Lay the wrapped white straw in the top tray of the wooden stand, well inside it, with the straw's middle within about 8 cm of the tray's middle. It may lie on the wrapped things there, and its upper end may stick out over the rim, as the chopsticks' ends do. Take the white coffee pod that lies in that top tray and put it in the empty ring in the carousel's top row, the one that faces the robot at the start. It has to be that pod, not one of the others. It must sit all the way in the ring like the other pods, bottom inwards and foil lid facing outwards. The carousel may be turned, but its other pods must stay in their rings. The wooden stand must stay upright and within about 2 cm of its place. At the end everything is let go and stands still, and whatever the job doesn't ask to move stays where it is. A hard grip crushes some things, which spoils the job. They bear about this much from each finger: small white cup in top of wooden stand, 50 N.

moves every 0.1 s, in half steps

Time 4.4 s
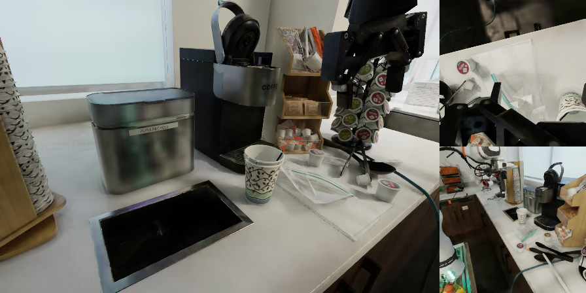C525 R560518332525597503408524468084e640434259

R512488525503504507460
R524474549504508513460
R534462571507512520460
R531464563505508517460
R533460563505508517460
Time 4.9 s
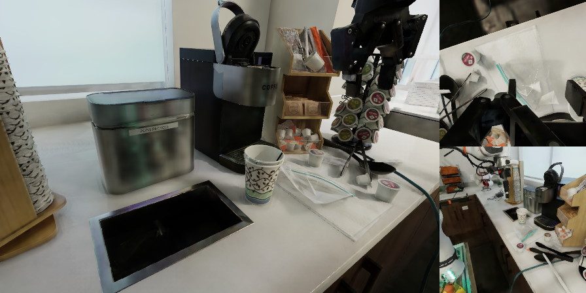C525 R565514341519598505405519474050e642434258

R529460562505508519460
R532456569506510523469
R524462555505508519478
R526460560504508521486
R525458564504508521495
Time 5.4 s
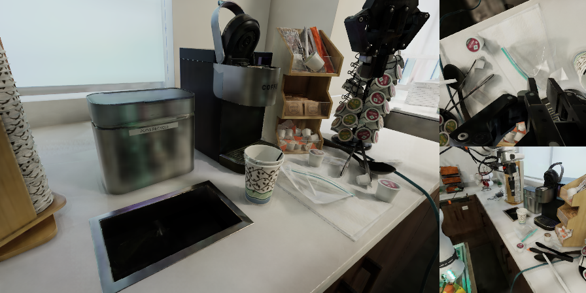C525 R570508352509599507402510481014e644434257

R529454574506510523500
R523460561505508519500
R523460565505508519500
R520460571504508521500
R520458581506510523500
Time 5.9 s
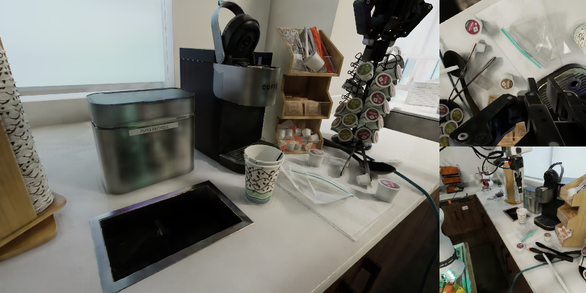C525 R576501364498599511401499488014e646434257

R516466568505508519500
R511468575505508519500
R505470582505508519500
R503468596504510521500
R501476582503508519500
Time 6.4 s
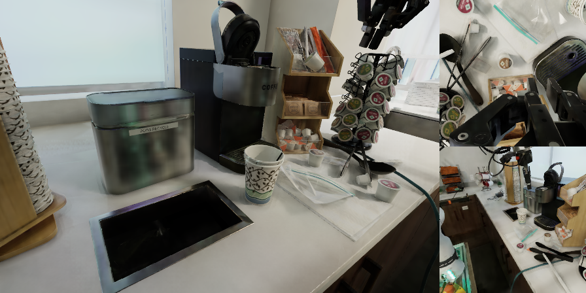C525 R579496377487598515401487495014e645433261

R498478587505508519500
R493478592505508519500
R492476602506510521500
R492480586505508517500
R490484590505508517500
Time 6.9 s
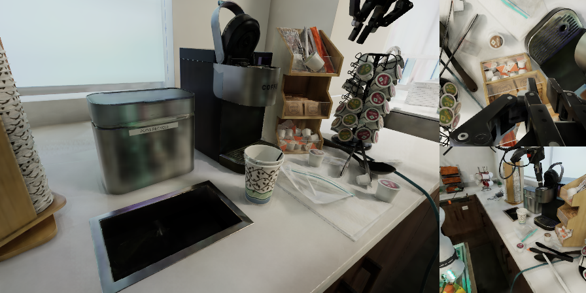C525 R579493391477595520403477502014e643433268

R485484595505508517500
R481484606507508520500
R484486589505506517500
R483490592505506517500
R480488598505508517500
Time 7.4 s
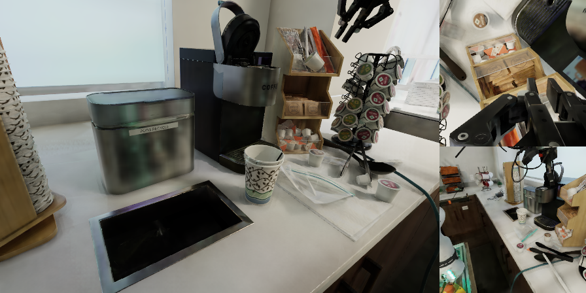C525 R577492406469592524406466507014e639434277

R479486604507508520500
R482488590505506515500
R483490584506506513500
R484490574504506513500
R485488569504504513500
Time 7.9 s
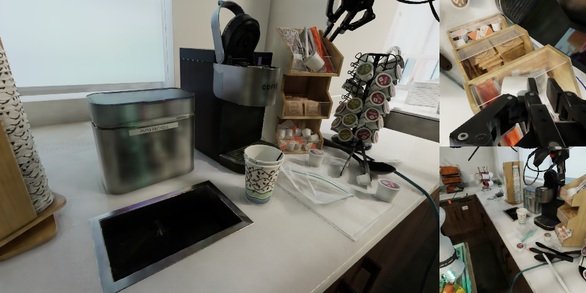C525 R574491419463588528410458511014e636436286

R489488561504504511500
R490488555504502509500
R491488547505502507500
R492490541505500507500
R493490537505500507500
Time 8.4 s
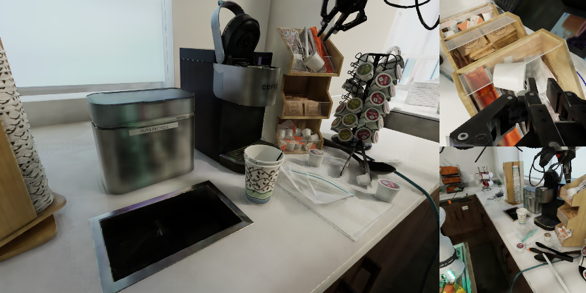C525 R573491425460586530412455512014e634438290

R495490538503502507500
R495490538503502507500
R496490532503500507500
R497492526
R498492522
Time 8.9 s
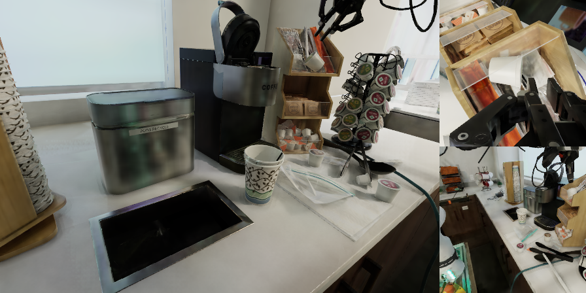C525 R572490428458586531413453513014e634439293

R499492518
R499492516
R499492516
R499494514
R500496510
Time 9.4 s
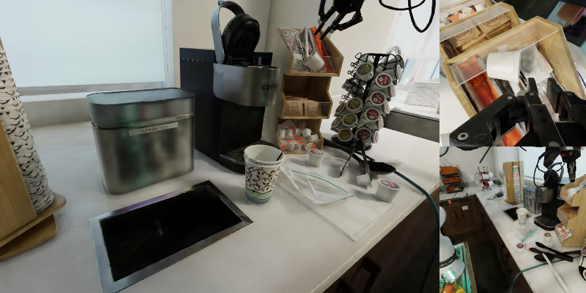C525 R572490430457585531413452512014e633439293

R499498506
hold
hold
hold
hold
R499500496
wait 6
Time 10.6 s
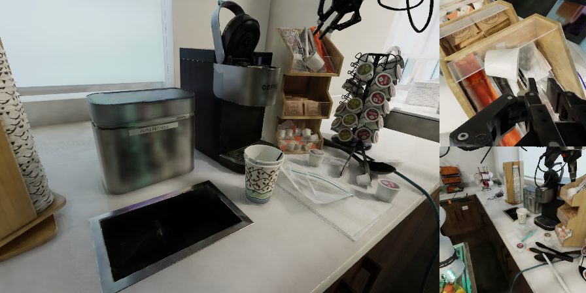C525 R572489431457584532413451512014e633439294

hold
R507520497498502498500
R511534496
R515546497497504495500
R514542499
R508536501
R501530504
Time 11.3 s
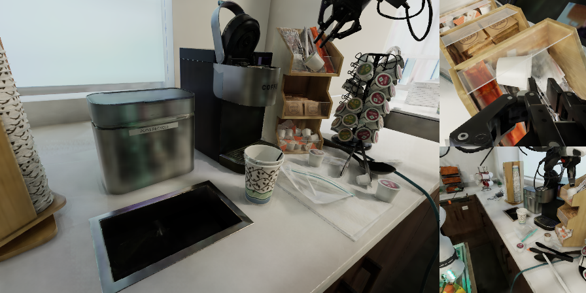C525 R573495430458586530413452514014e633440294

R499524506
R497522508
R496522509
R497520508
R495520507
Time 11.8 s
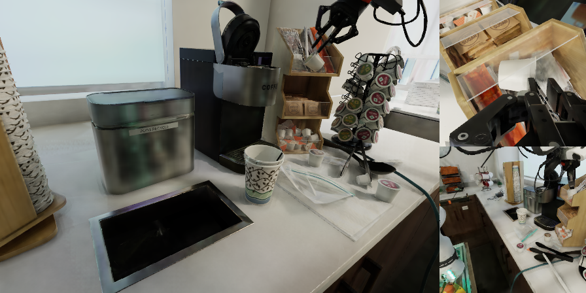C525 R573498431458586530413453514014e633440295

R494520509
R495520507
R497518508
R499514506
R499510504502500498486
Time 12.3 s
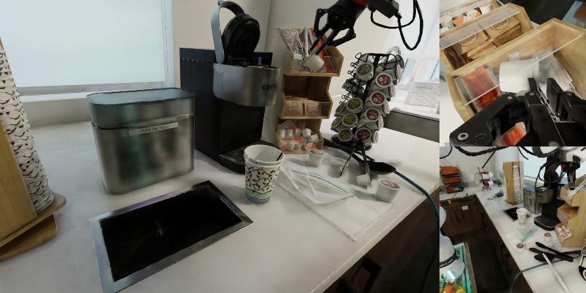C525 R572500431459586530413453514013e632440296

R499508504502500498486
R499508504502500498489
R500508502
R500506500
R500506500
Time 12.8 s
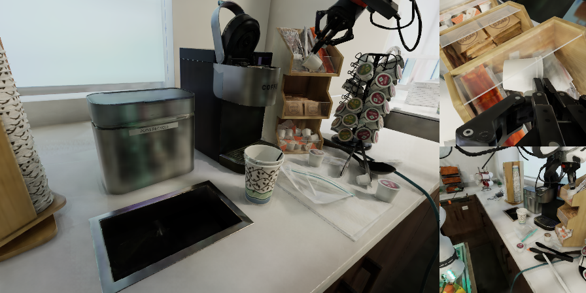C525 R572500432459585531413453514002e632440296

R500506500
R500506498
R500506498
R500506498
R502506498
R502506498
R502506498
R502506498
R502506498
R502504498
R502504498
R502504498
R502504498
R501482504
R500460510
R501420506502494502499
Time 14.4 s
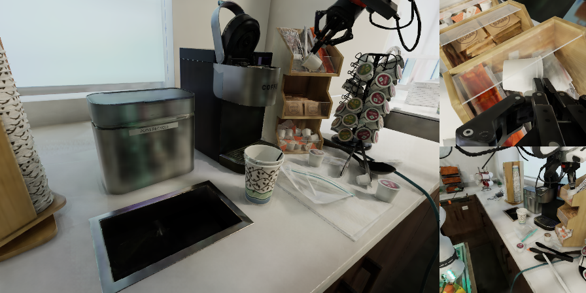C525 R571499432459586532412453513002e632440296

R501382504505488505499
R504376480513476508499
R508386455520464514499
R511420427521458516499
R517450408523454518499
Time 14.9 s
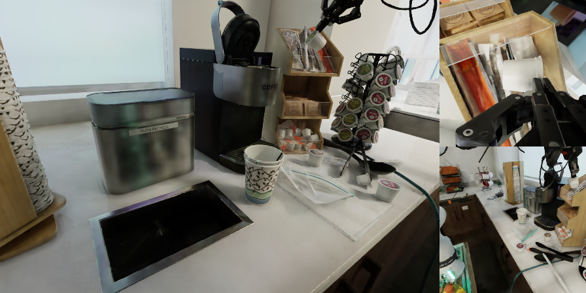C525 R571485429450580533414449492002e635438291

R519470396525454519499
R522480392527454519499
R530482400529456518499
R539482409531456518499
R556484427531456520499
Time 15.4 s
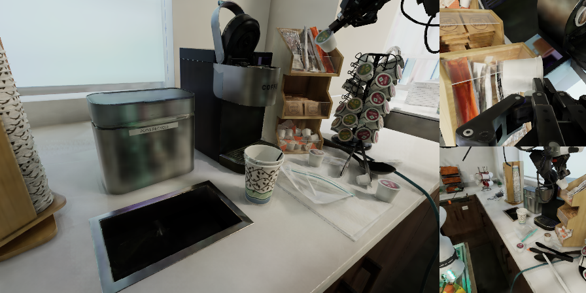C525 R576486414434570528426446460002e641435279

R568486439531456520499
R580486462527460519499
R586484483523464518499
R586482497521466518499
R583482511519468516499
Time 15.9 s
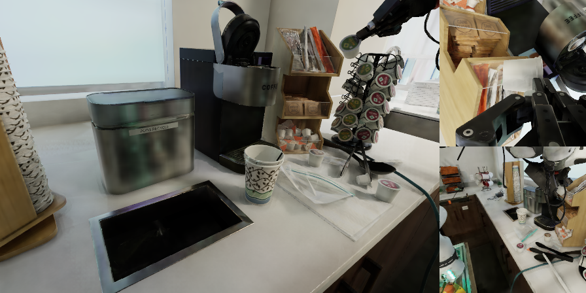C525 R592490409424561521442448437002e645434277

R581482523519470516499
R579482533519470516499
R557476533516478513499
R559476535516478513499
R561476535516476513499
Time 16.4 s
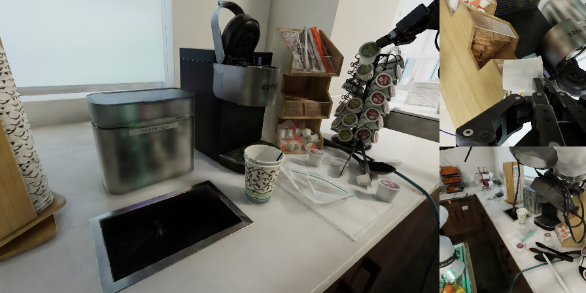C525 R607494412418556514454451426002e646436285

R572476538518472513499
R561476535516478511499
R566478538516478511499
R569478537516474511499
R574478538518472513499
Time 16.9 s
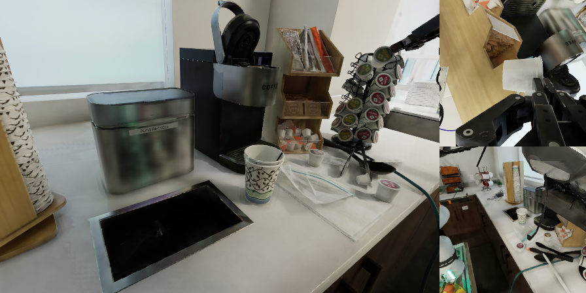C525 R620496416414551507466456417002e647440297

R565476536516478511499
R559478535514480511499
R548474529514480511499
R542470526513480508499
R538468523513484508499
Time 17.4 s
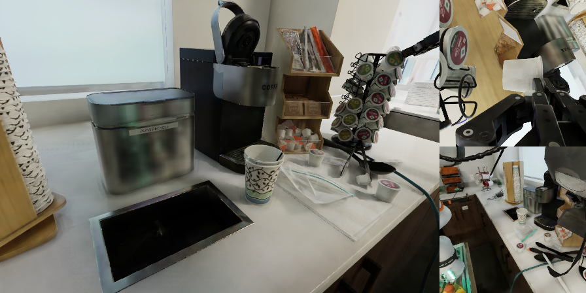C525 R631499420412548502476459412002e650446308

R533468522511486508499
R527466517511486508499
R522466514509488508499
R520464514509488508499
R520464512509490508499
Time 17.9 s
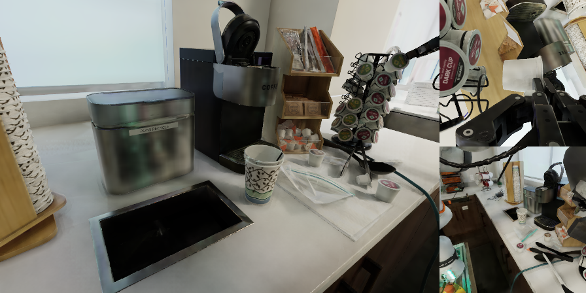C525 R636500422412547499480461410002e652451314

R520464512509490508499
R517464509509490508499
R509462508509492508499
R505462507507492505499
R501460504507494505499
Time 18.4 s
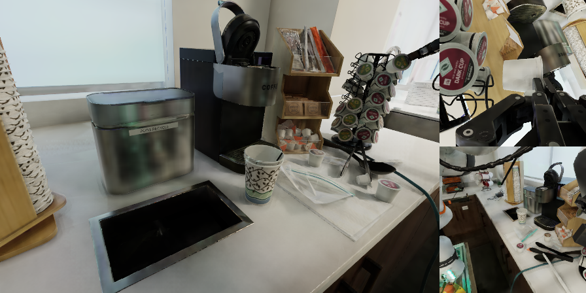C525 R638500423411546498482462409002e653453316

R499460504507494507499
R500460502507494507499
R502466502505496505499
R502478502
R500490502
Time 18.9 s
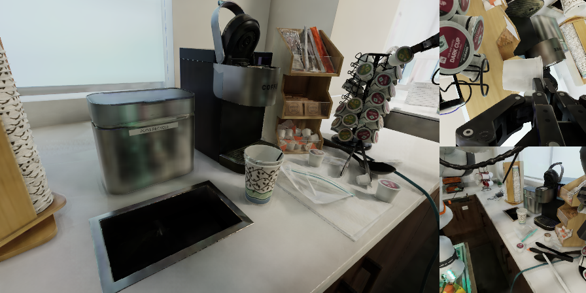C525 R638495423410544497485465408002e654453317

hold
hold
hold
hold
hold
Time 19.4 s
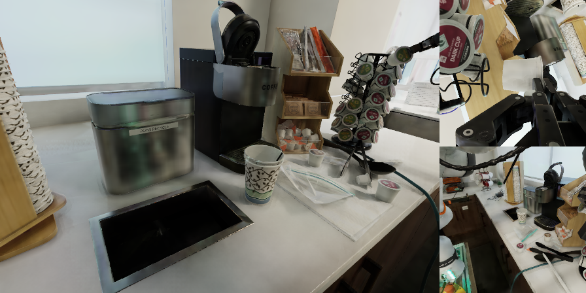C525 R638495423410544497486465408002e655454317

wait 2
R499498508498498498499
R499496518499498494499
R499498518499498494499
R498502520
R501506518
R501508514
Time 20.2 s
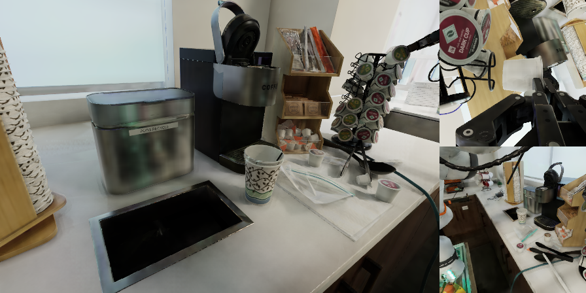C525 R638495426411546497486466407002e655455319

R503508515
R503506517
R503506519
R500506520
R499506516
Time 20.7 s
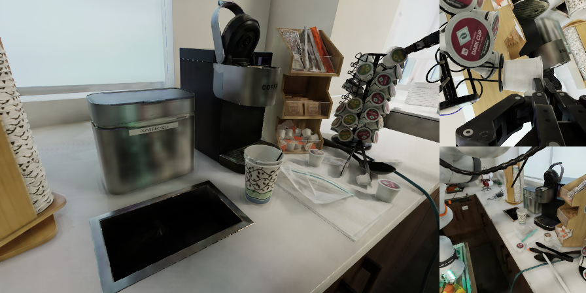C525 R638496429411546497486466407002e656458322

R500504512
R499500506
R499498504
hold
hold
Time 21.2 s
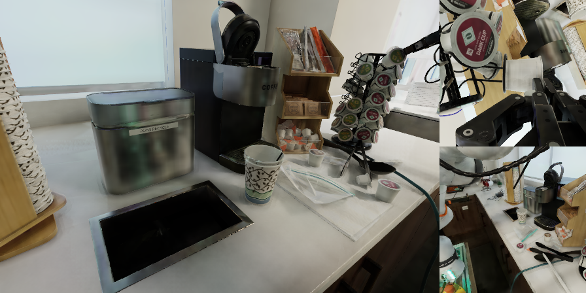C525 R638496430411546496486466407002e656459323

hold
hold
hold
hold
hold
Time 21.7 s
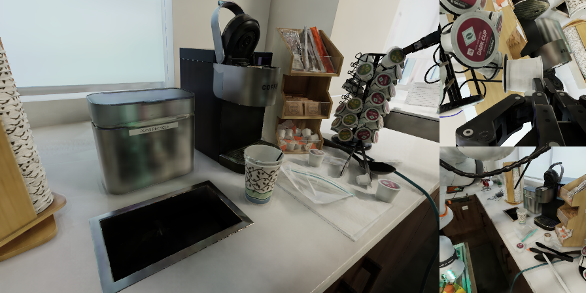C525 R638496430411546496486465408002e656460323

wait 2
R501502506
R502506513
R501508518
R502512521
R503510519
R503510517
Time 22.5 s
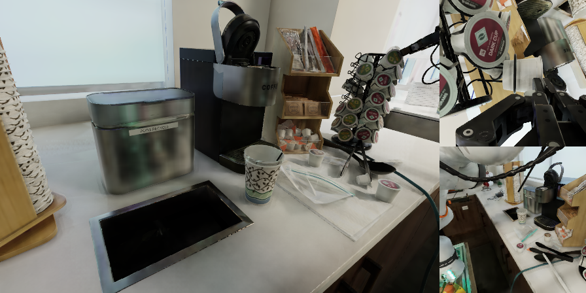C525 R638498433411546496486465408002e657462325

R503508517
R501506516
R500504512
R501504508
R499502504
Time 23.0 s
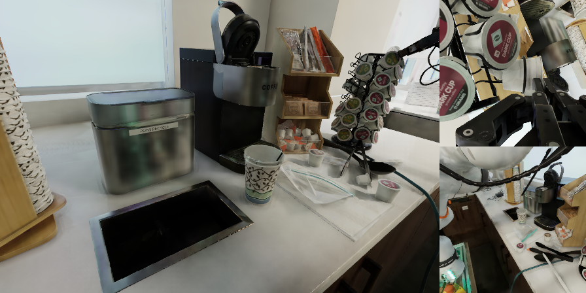C525 R638499435411546496486465408002e658465327

hold
hold
hold
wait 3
R500500500500500500514
R500500500500500500509
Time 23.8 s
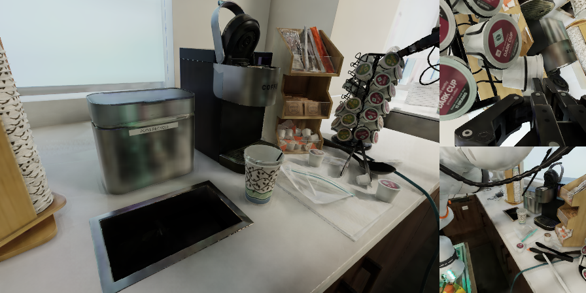C525 R638499435411546496486465408008e658465327

R500500500500500500506
hold
hold
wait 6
R515492497
R527482495
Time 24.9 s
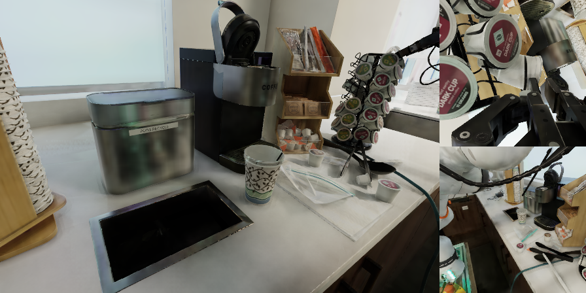C525 R639498435411546496486465408010e658465327

R525484494
R519488497
R506496499
hold
hold
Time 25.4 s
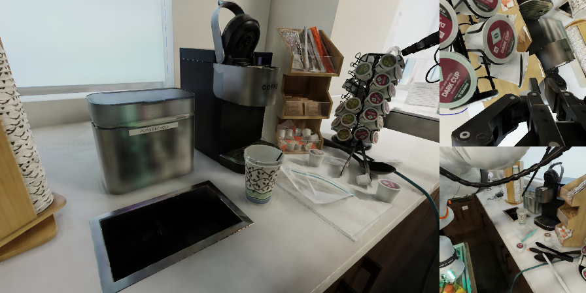C525 R642497434411546496486465408010e660465327

hold
hold
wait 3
R501490472498502498500
R502480443496504497500
R503470415494508497500
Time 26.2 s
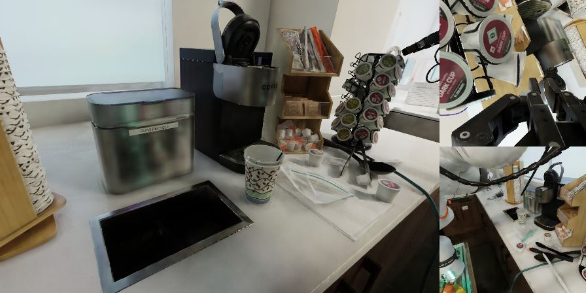C525 R642496432411546496485464408010e659463326

R502474421496508497500
R498490420491520492514
R496512424486532489514
R493536436480542486511
R488546443476546486500
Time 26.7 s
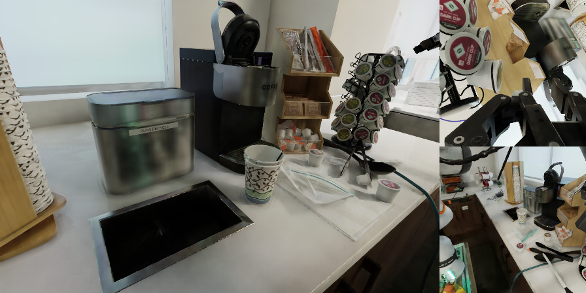C525 R643494424414551504471457415025e655451313

R489554449476548487500
R489558451476548487500
R492562452476548486500
R494562452474548485500
R495560450475548483500
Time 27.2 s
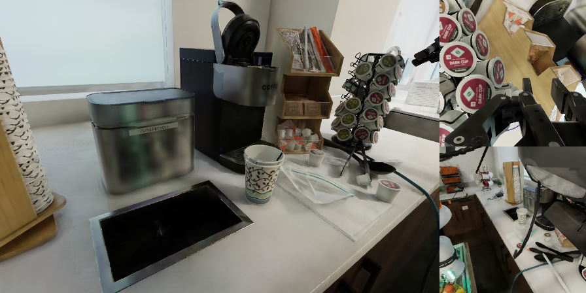C525 R642503422422560519444448436025e650442299

R495560450477546484500
R495560450477546484500
R495560450477546484500
R493562450477544484500
R492562452475544483500
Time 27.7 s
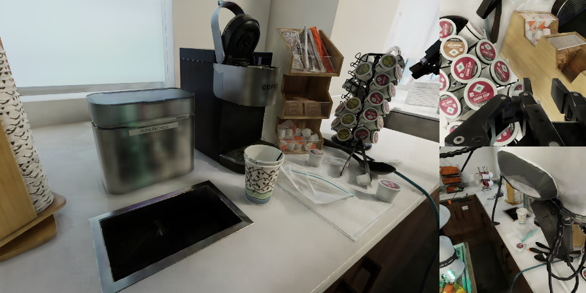C525 R643512419435570530424445465025e648437288

R492562452475544483500
R494562452477544482500
R496562453477544482500
R496562453477542482500
R498562455477542482500
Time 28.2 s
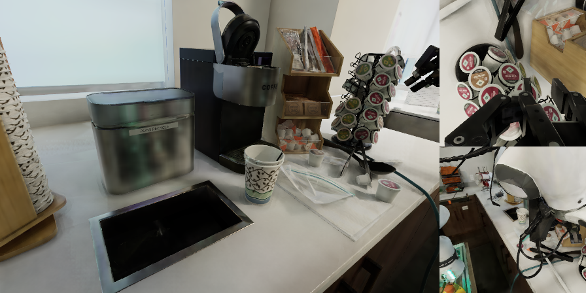C525 R642521416451581534414449499025e647435282

R498562455477542482500
R498560457477542482500
R498560457477542482500
R500558457477542482500
R499558459477542480500
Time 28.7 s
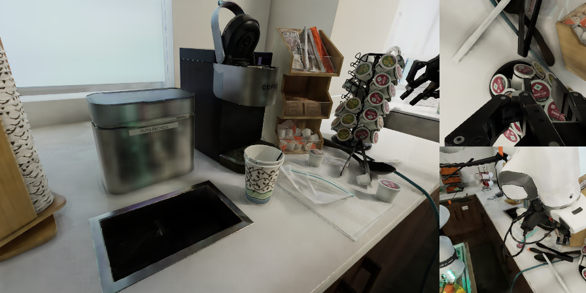C525 R641531413468590530415459533025e646435281

R501558460479540480500
R503558464479540480500
R504560466479540482500
R506562469477540482500
R505564470477540482500
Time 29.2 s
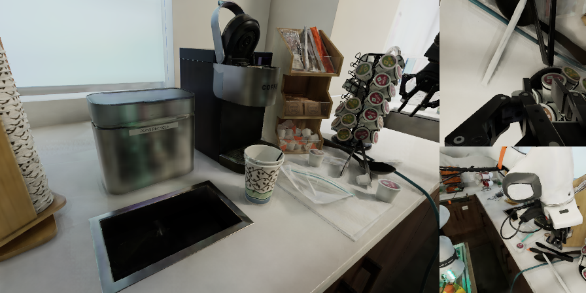C525 R641539409484596522426474562024e644435283

R505564470477540482500
R505548474482526485500
R504542476482522487500
R504536476482522487500
R504534476482520487500
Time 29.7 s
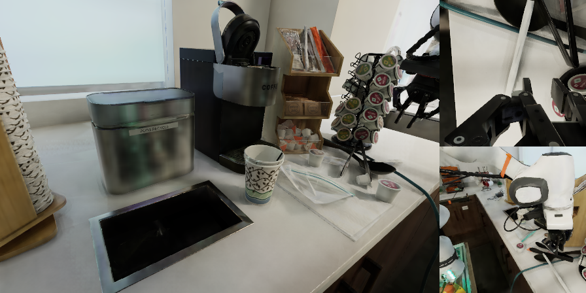C525 R641547407495599513440486579024e643437288

R504526480486512489500
R502524480487510492500
R504524480487508492500
R502524478488510490500
R502526478488510490500
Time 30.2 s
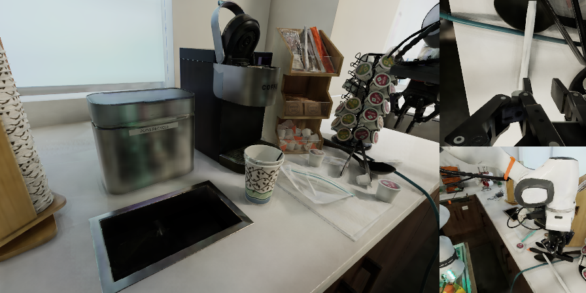C525 R641550406499600507450493586024e642438291

R500526478486510489500
R500520480489504492500
R499514484493500493500
R499510484495496493500
R499506482495494493500
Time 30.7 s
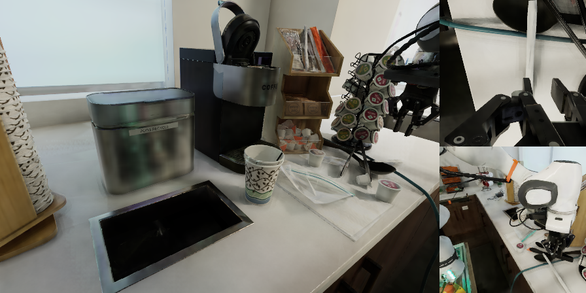C525 R642553406501600503456497590024e641439294

R497506481495492495500
R497506481495492495500
R497504485497494495500
R498502487498494498500
R500502490
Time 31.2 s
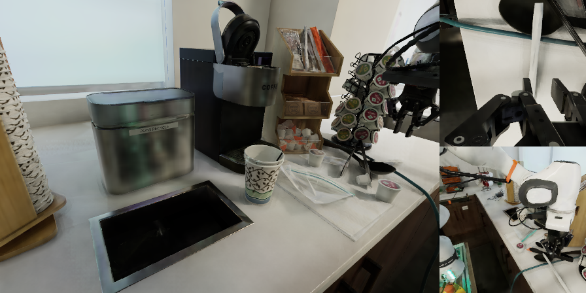C525 R641553404503600501453500588024e641439294

R501502492
R503500492
R503500494
R503498496
R502496498
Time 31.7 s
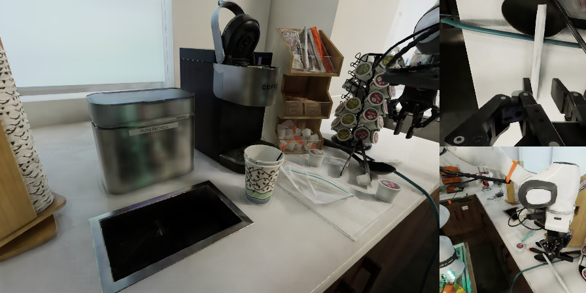C525 R641554404503600501453501588024e641439294

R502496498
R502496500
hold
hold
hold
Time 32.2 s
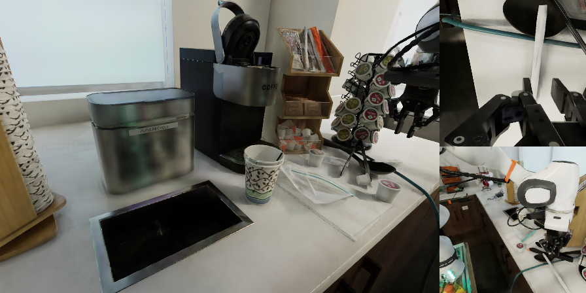C525 R641553403503600501452500588024e641439293

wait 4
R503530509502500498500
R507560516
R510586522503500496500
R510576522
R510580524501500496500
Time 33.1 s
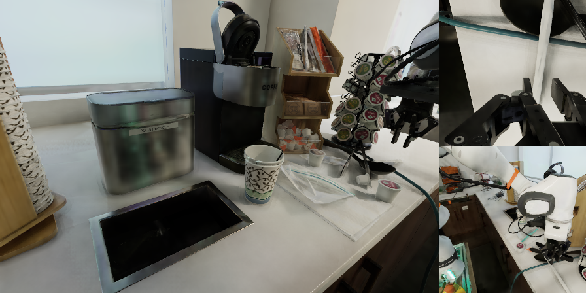C525 R642562404504600502452500588024e641440298

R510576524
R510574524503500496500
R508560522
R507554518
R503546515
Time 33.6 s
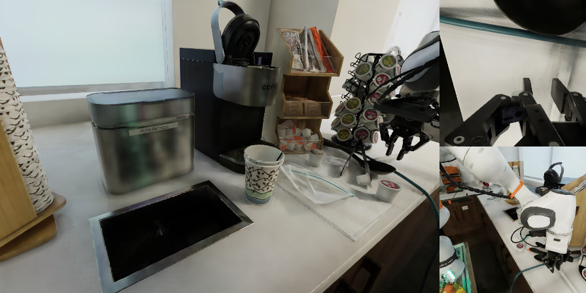C525 R644574406505600503452500588024e640444305

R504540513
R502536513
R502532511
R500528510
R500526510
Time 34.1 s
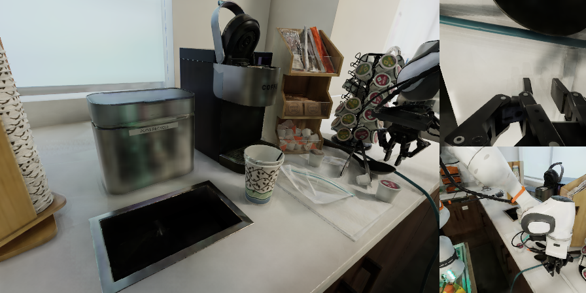C525 R644578407506600503452500588024e639446308

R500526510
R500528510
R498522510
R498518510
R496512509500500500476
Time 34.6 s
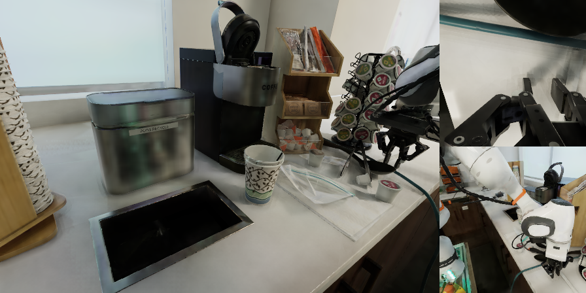C525 R645581407506600503452500588023e639447309

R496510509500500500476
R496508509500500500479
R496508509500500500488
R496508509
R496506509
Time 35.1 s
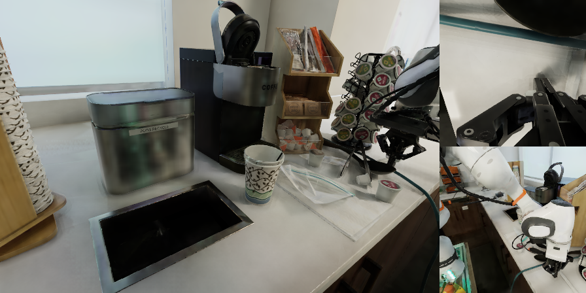C525 R645582407506600503452500588000e639447310

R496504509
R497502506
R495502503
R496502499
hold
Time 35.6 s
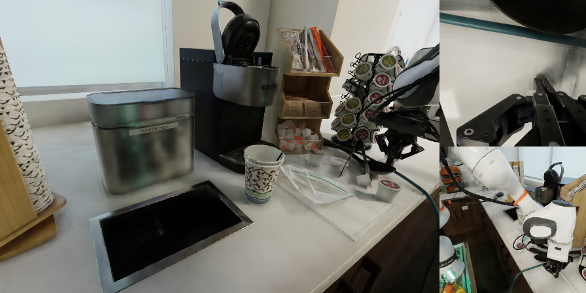C525 R645582408506600503452500588000e639448311

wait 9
R500488498502500500500
R504474501
R508468510508500499540
R513466517510500500540
R515466517511500498540
R519470518511500498539
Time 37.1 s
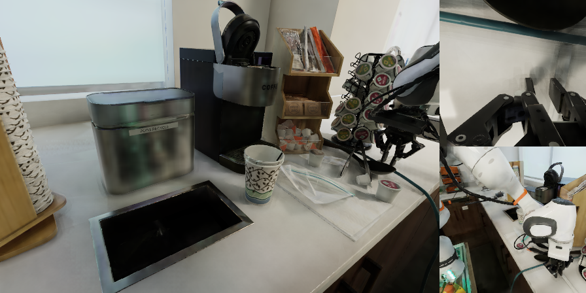C525 R644580410506600506452497588024e639447310

R521476518511500498530
R525478519511500498522
R525482519511500498514
R525484517509498497505
R522486512507498497500
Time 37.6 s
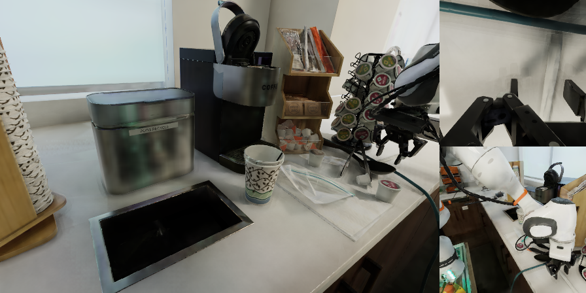C525 R645579413506599511452493588051e639447310

R521488508505498497500
R517488507
R517488505
R517488505
R517488505
R515490505
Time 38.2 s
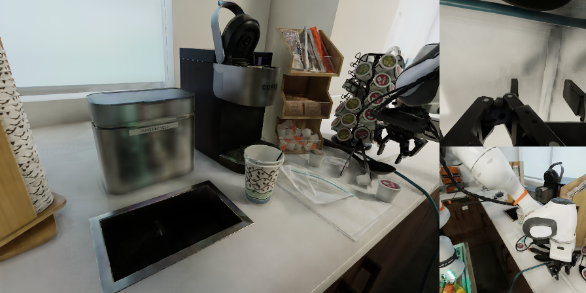C525 R647579414506599512452492588050e639447310

R512490502
R506492499
R502494498
R498494498
R499496496
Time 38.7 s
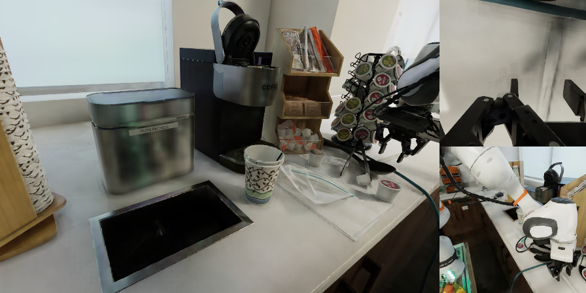C525 R648578415507599513451492587050e640447310

R499498496
R499500496
R499502494
R499502494
R499502494
R499500496
hold
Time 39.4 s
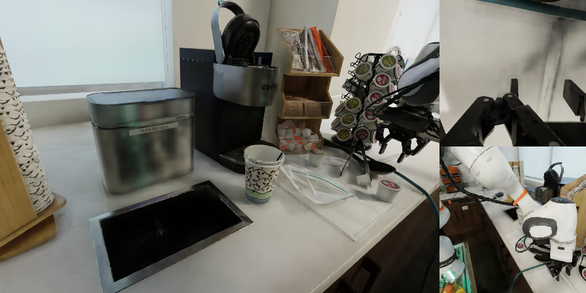C525 R648578414507599513451492587050e640447310

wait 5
R500510502
R500516502
R500518502
R501522506
R500526510
R500528512
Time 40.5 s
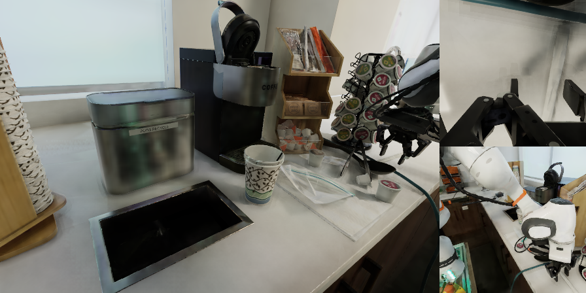C525 R648579413507599512451493587050e640447310

R501528514
R501528514
R501524516
R501520516
R499516516504500501460
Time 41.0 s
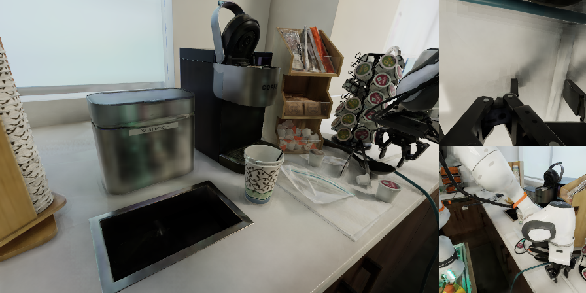C525 R648581413507599511451494587049e639448311

R499512516504500501460
R499512514504500501460
R500512510502500502462
R501514506500502502471
R502516502498502502480
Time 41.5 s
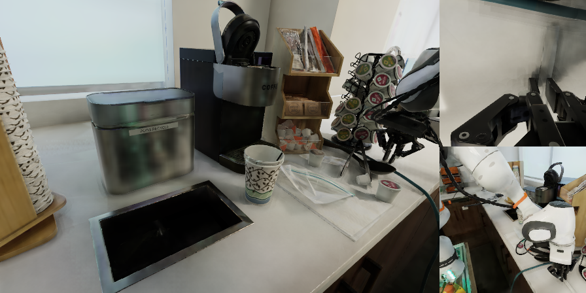C525 R648581415507599514451491587007e639448311

R500516498498502502489
R501516496
R501516496
R501516496
R501516496
R501516496
R501516496
R501516496
R501516496
R501516496
R501516496
R501516496
R501516496
R501516496
R501516496
R501516496
R501516496
R499516496493500503526
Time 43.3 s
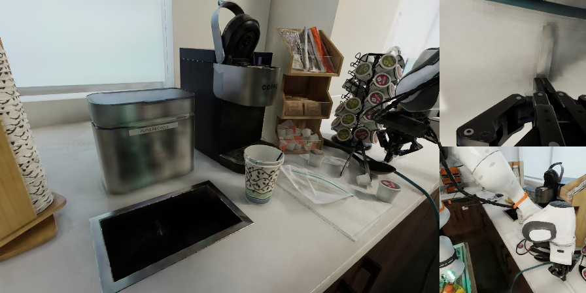C525 R648581416507599515451491587002e639448312

R499516496491498503526
R497518495489498504523
R497516495487496506515
R492516497487494506506
R492514499487494506500
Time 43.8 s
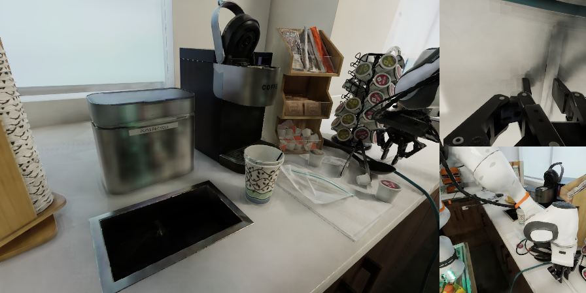C525 R649581415506599511451493587026e640449312

R492516499489496504500
R492518497491496503500
R492520497493498503500
R492522497493498503500
R492524497493498503500
R492526497493498503500
R491528496493498503500
R500500500500500500500
hold
R500498500
R500496498
R500494498
R500494498
R503496492
R506496487
R509496481
R513496476
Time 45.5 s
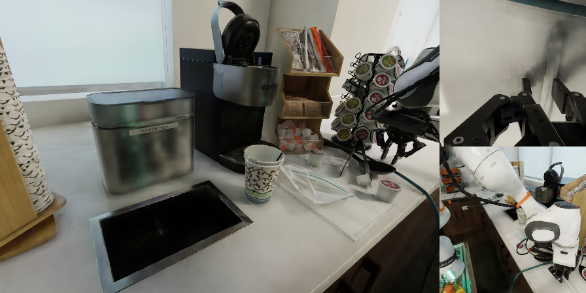C525 R649581415506599510450494587026e640449313

R516496470
R518496467
R516490468496500501500
R513482472
R506482481489496502500
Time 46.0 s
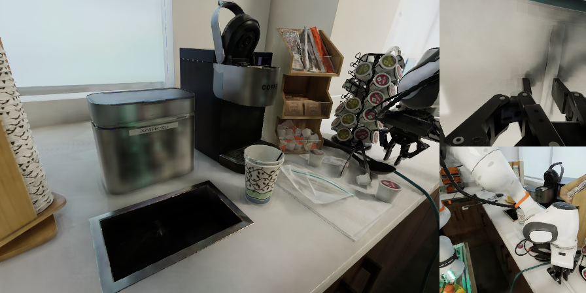C525 R650581414505599510451494587026e641448312

R501482486485494503500
R495482493483494505500
R493482503485496505500
R493484507489496506500
R493488507493498505500
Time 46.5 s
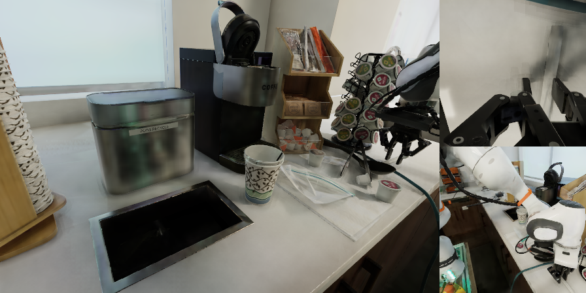C525 R650580413505600504450499586026e641449312

R493492503495498505500
R494492501495498503500
R494490499495498503500
R496488501495498503500
R496488501
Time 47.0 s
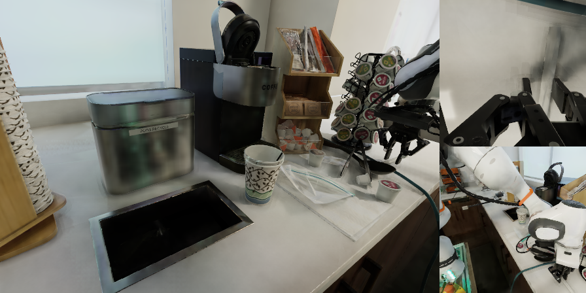C525 R650580413504600502449500586026e641449313

R498492500
R500496498
hold
hold
hold
hold
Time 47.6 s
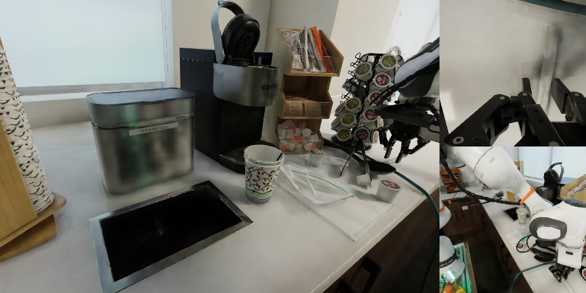C525 R650579413503600502449500586026e641449313

R498502498500500500512
R498508498500502500512
R496510497500502500509
R498514498
R498516498
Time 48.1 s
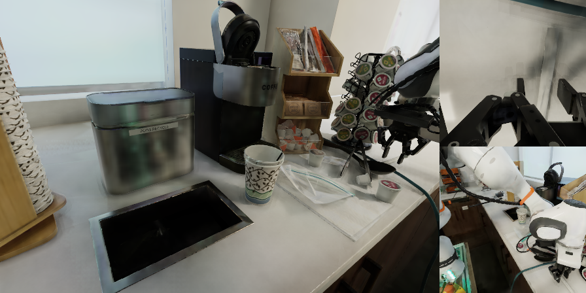C525 R649580413503600501449500586038e641449313

R500516498
R500516500
R500514502
R500514502
R499514504
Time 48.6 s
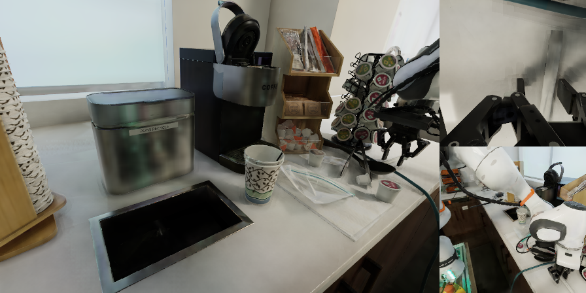C525 R649581412503600500449501586038e641450314

R499516504
R501516504
R501514506
R501512506
R501508508
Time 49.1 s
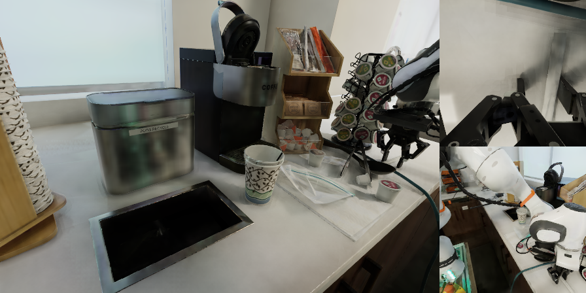C525 R649582412503600499449502586038e641450314

R501508508
R501506508
R501506508
R501506504
R500506500
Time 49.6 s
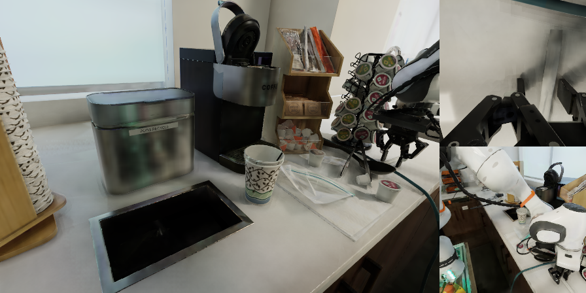C525 R649583413503600501449500586038e641450315

R500506498
R500500500
hold
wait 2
R500500500500500500486
R500498500500500500486
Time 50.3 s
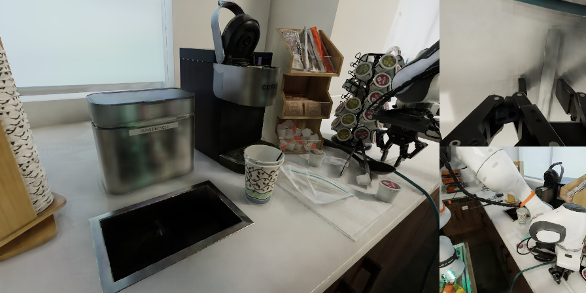C525 R649582414503600502449500586030e641450315

R500500498500500500466
R501496494498500500474
R501496496498500500476
R501496494498500500484
R501496494498500500493
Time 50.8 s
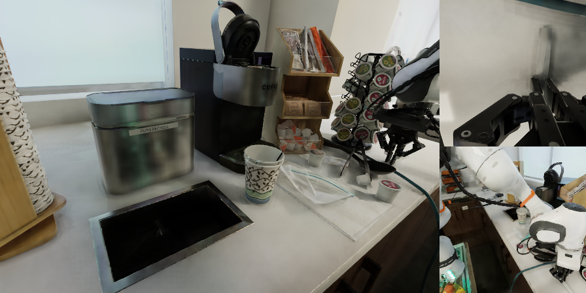C525 R649582414503600502449499586007e641450315

R501496494498500500494
R501496494498500500494
R501496494
R501496494
R501496494
R501496494
R501496494
R501496494
R501496494
R501496494
R501496496
hold
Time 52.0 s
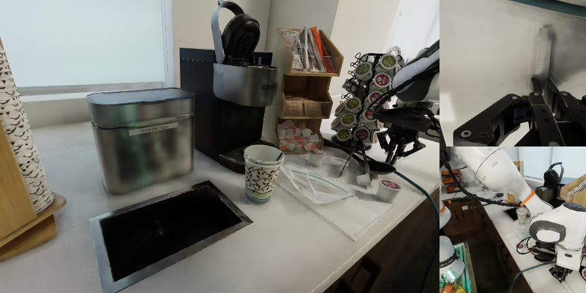C525 R649582413503600501449500586007e641450314

hold
hold
hold
R505480497
R508464491
R504436476502496498494
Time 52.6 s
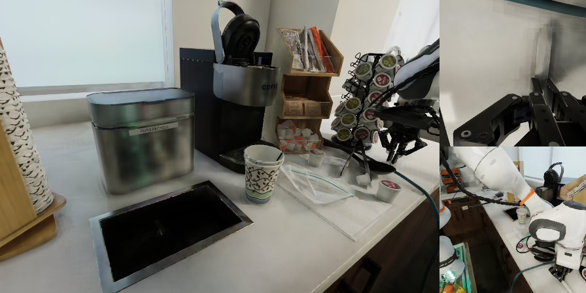C525 R649580413502600501450500586007e641449312

R503414462505492497494
R493394448509488496494
R483382438511484496494
R463376436513478494494
R446374437516474493494
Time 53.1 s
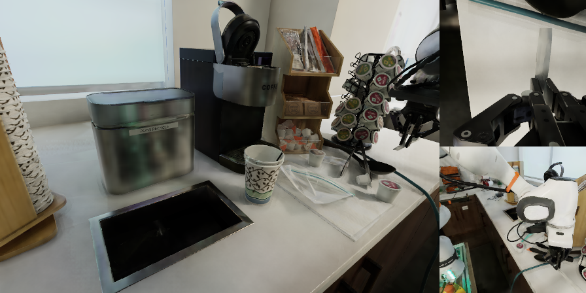C525 R647560405505600507443497582007e642440296

R426376448518470491494
R411380455520468491494
R401384462520466491494
R401384466522466490494
R402386470522466490494
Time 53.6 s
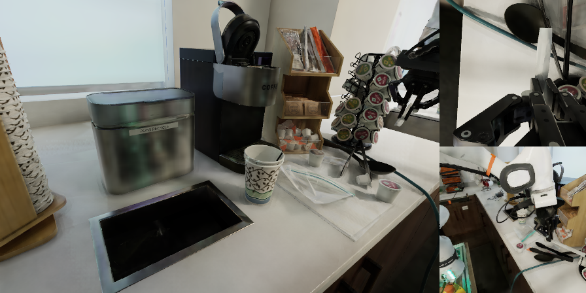C525 R630537399508597521427491567007e643434274

R401386472522466490494
R403386472522466490494
R403384474522466490494
R403384476522464490494
R402384478521464487494
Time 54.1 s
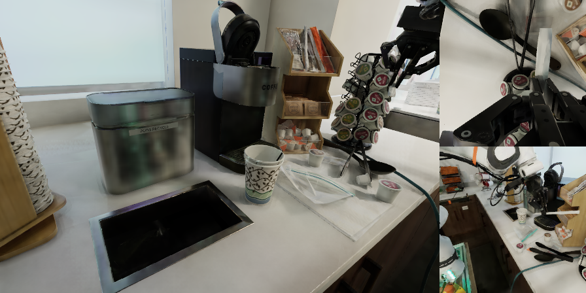C525 R612515394508593537414487549007e645434258

R401384484521462487494
R399382494523460488494
R399388520523456486494
R400394545525454484494
R414420570523456486494
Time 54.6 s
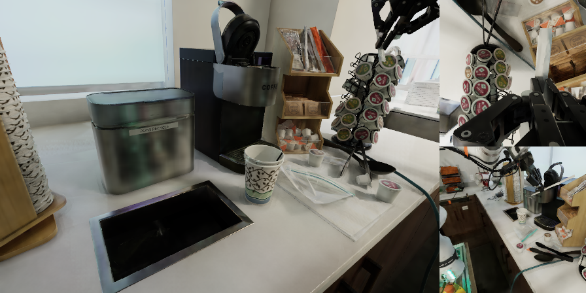C525 R595493392504585552404489526007e646434252

R424440592521460487494
R430458607520462489494
R445476592514472492494
R448484596514472492494
R452484605516472493494
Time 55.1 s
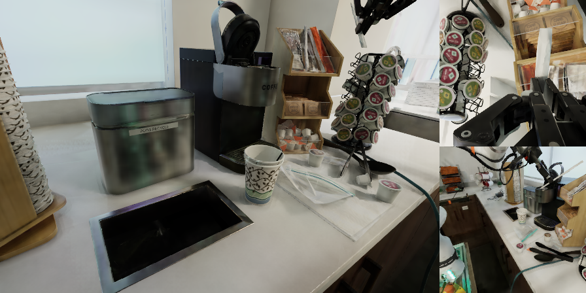C525 R586487403500580560401493508007e643434259

R452480617518470493494
R459486602515474495494
R458488606515476495494
R457488612515474495494
R454486620518472493494
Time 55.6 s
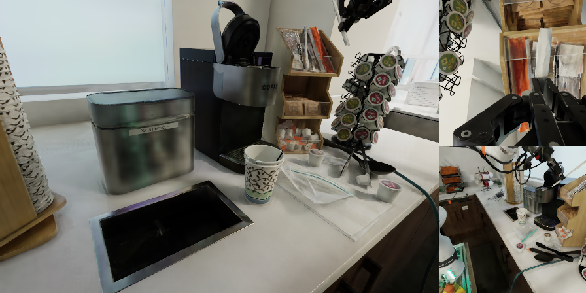C525 R582485417494575565400497495007e640434270

R462488599513478494494
R463496601511482496494
R463498601511486498494
R465498603508486499494
R468500588508488499494
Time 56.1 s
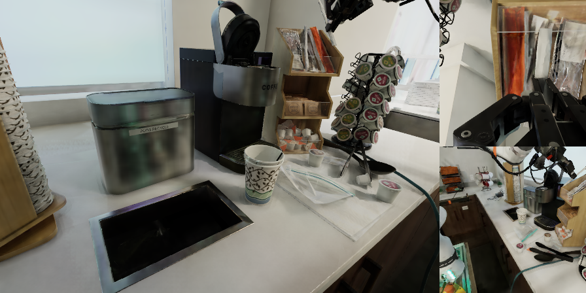C525 R579485430492573568401500489007e636435281

R471502582506490499494
R472502574506492501494
R473500568506492501494
R474500562506492501494
R477500557506492501494
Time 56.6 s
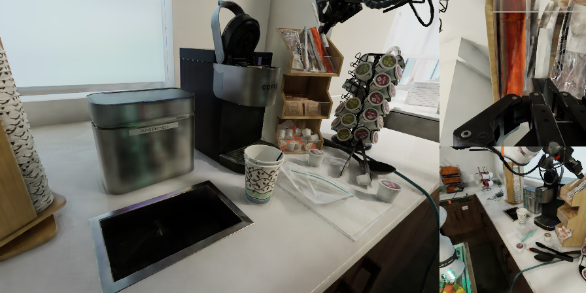C525 R577486438492573568401500488007e634437288

R478500553504494503494
R479500551504494503494
R479502551504492503494
R479502547504492501494
R480502541504492501494
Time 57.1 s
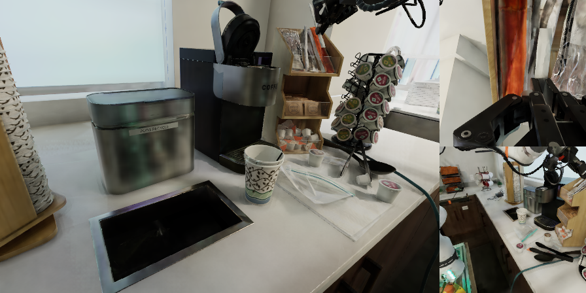C525 R577486442492572568401500488007e633438291

R479502535504494501494
R480500531504494503494
R483500527504494503494
R483500525504494503494
R483500525504494503494
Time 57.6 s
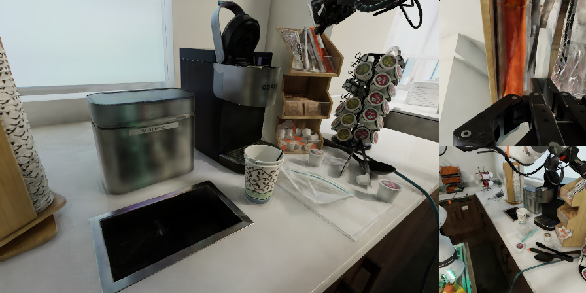C525 R576486444491572569401500487007e632439293

R484500523504494501494
R489500518
R494500511
R497498504
hold
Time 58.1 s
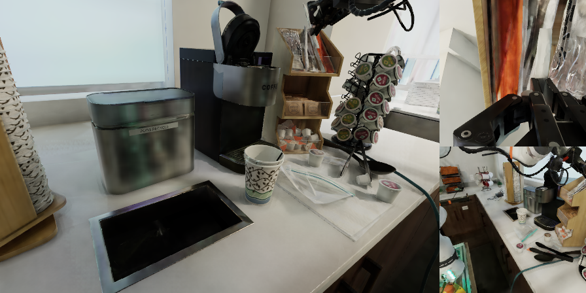C525 R574486447489571570401500485007e631440296

R501498496
R501498496
R501500494
R501500494
R501500494
R501500494
R501500494
R501500494
R501500494
R501500494
R501502494
R501502496
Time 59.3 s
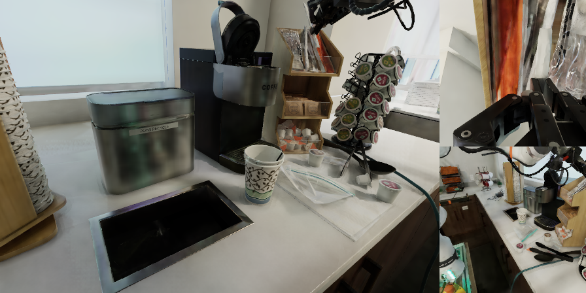C525 R574486447489571570401500485007e631440295

R501502496
R501502496
hold
hold
hold
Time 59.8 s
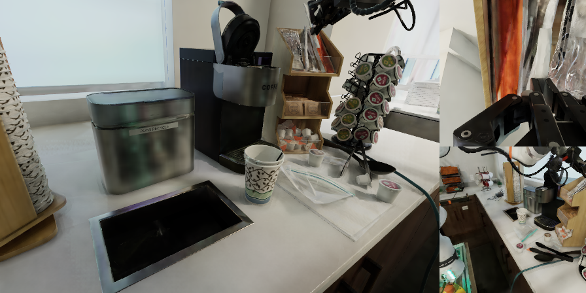C525 R574486446489571570401500485007e632440295

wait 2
R500520498
R501540494
R501552492
R501552492
R503544494
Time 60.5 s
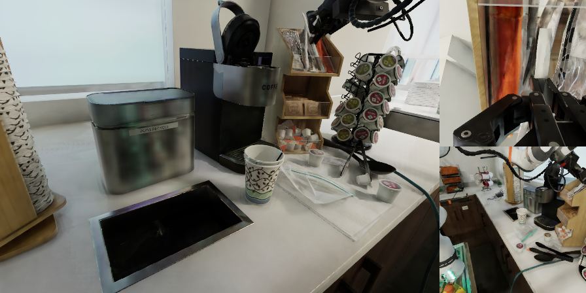C525 R574494444489572568401500484007e632440295

R503534494
R503524494
R503518494
R503512496
R503510496
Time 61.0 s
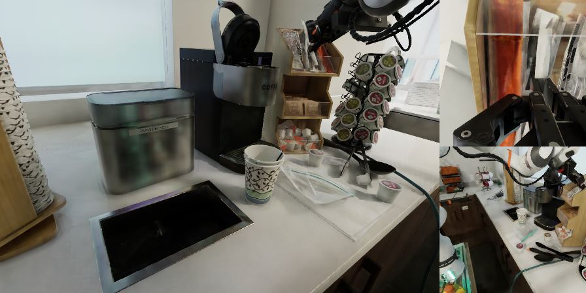C525 R575499443489572568401500484007e632440295

R503510494
R501512494
R501510496
R502506498
hold
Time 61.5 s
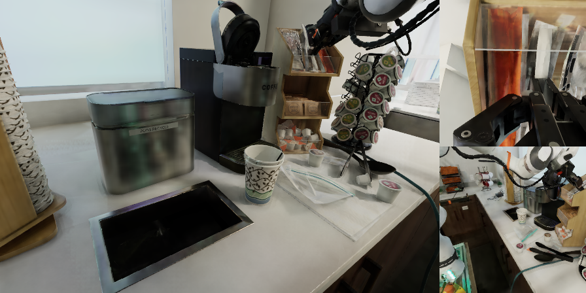C525 R575501442489572568401500484007e632440294

R502498502
R502496502
R502496502
hold
hold
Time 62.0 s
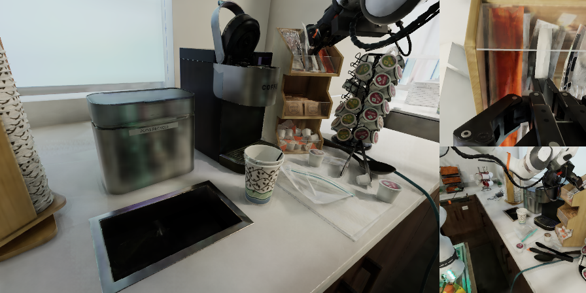C525 R575501442489571569401500485007e632440294

hold
hold
hold
R498500500500500502514
R500500500500500500514
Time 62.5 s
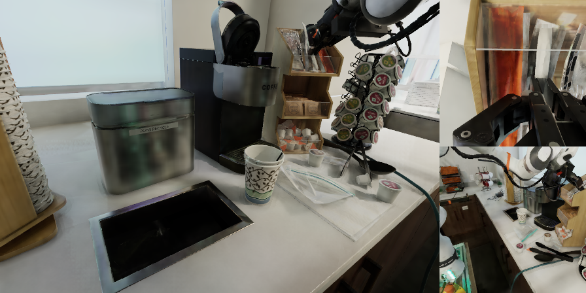C525 R575501442489571570401500485012e632440294

R500500500498500500513
hold
hold
hold
hold
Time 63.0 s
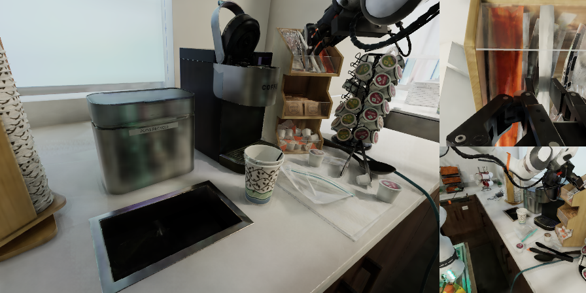C525 R575501442489571570401500485021e632440294

hold
hold
hold
hold
R503484486
R503468470
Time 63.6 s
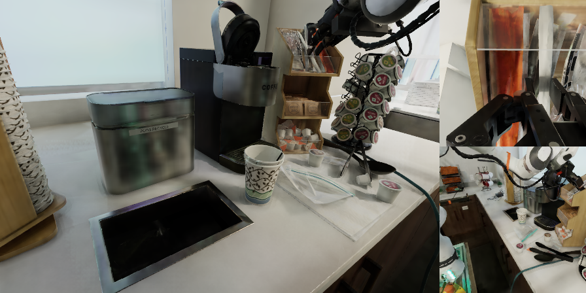C525 R575500442489571569401500485021e632439293

R506452454
R507446440
R511442415
R515442395
R516454399
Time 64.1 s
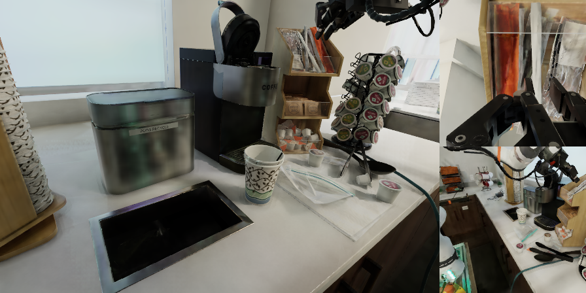C525 R576488431489571570401500485021e636436283

R514466411
R513482431
R509492449
R507498461
R505500470
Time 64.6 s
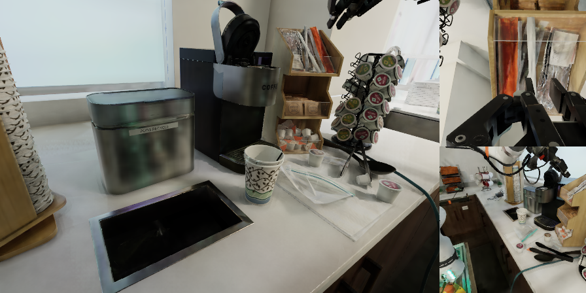C525 R578483421489571569401500485021e640434272

R503498474
R502498476
R502496476
R502496476
R501500482
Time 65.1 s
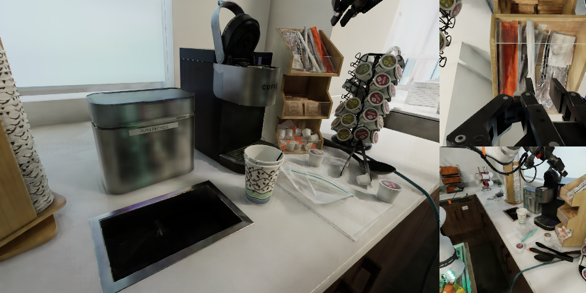C525 R579481418489571569401500485021e641433269

R501502486
R500504490
R497506493
R497506493
R497506493
R499504496
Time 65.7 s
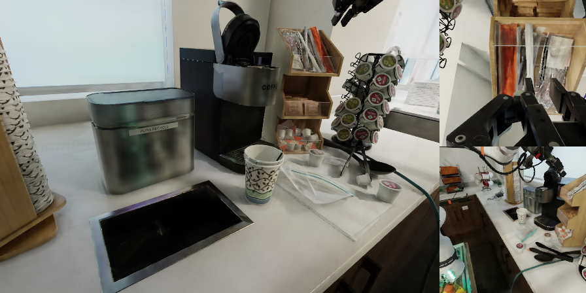C525 R579482416489572569401500485021e641433268

hold
hold
hold
hold
hold
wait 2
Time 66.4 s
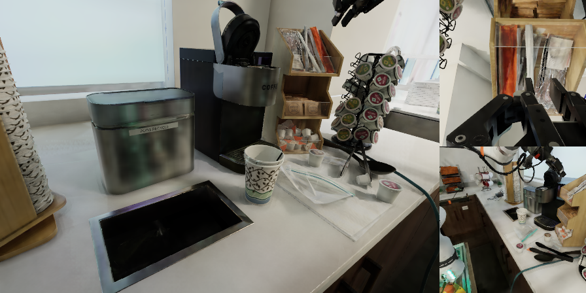C525 R579482416489572569401500485021e641433268

hold
hold
hold
hold
hold
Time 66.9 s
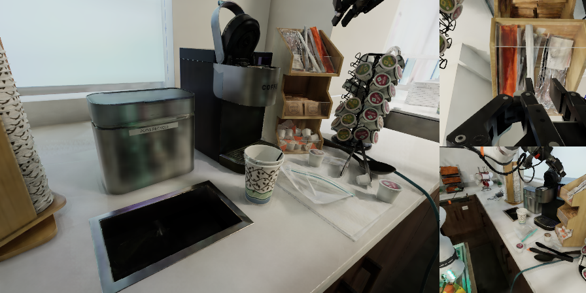C525 R579482416489572569401500485021e641433268

hold
hold
hold
hold
hold
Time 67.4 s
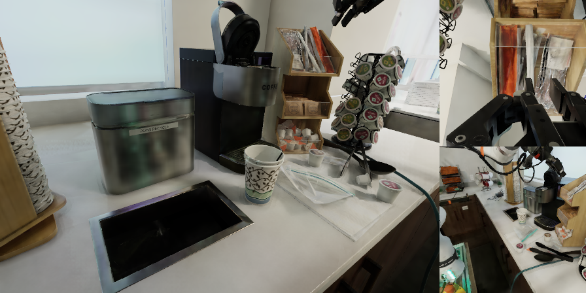C525 R579482416489572569401500485021e641433268

hold
hold
hold
hold
hold
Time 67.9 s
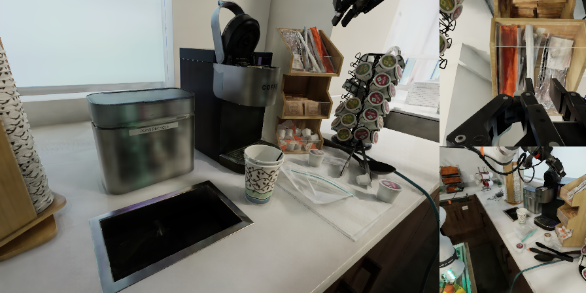C525 R579482416489572569401500485021e641433268

done
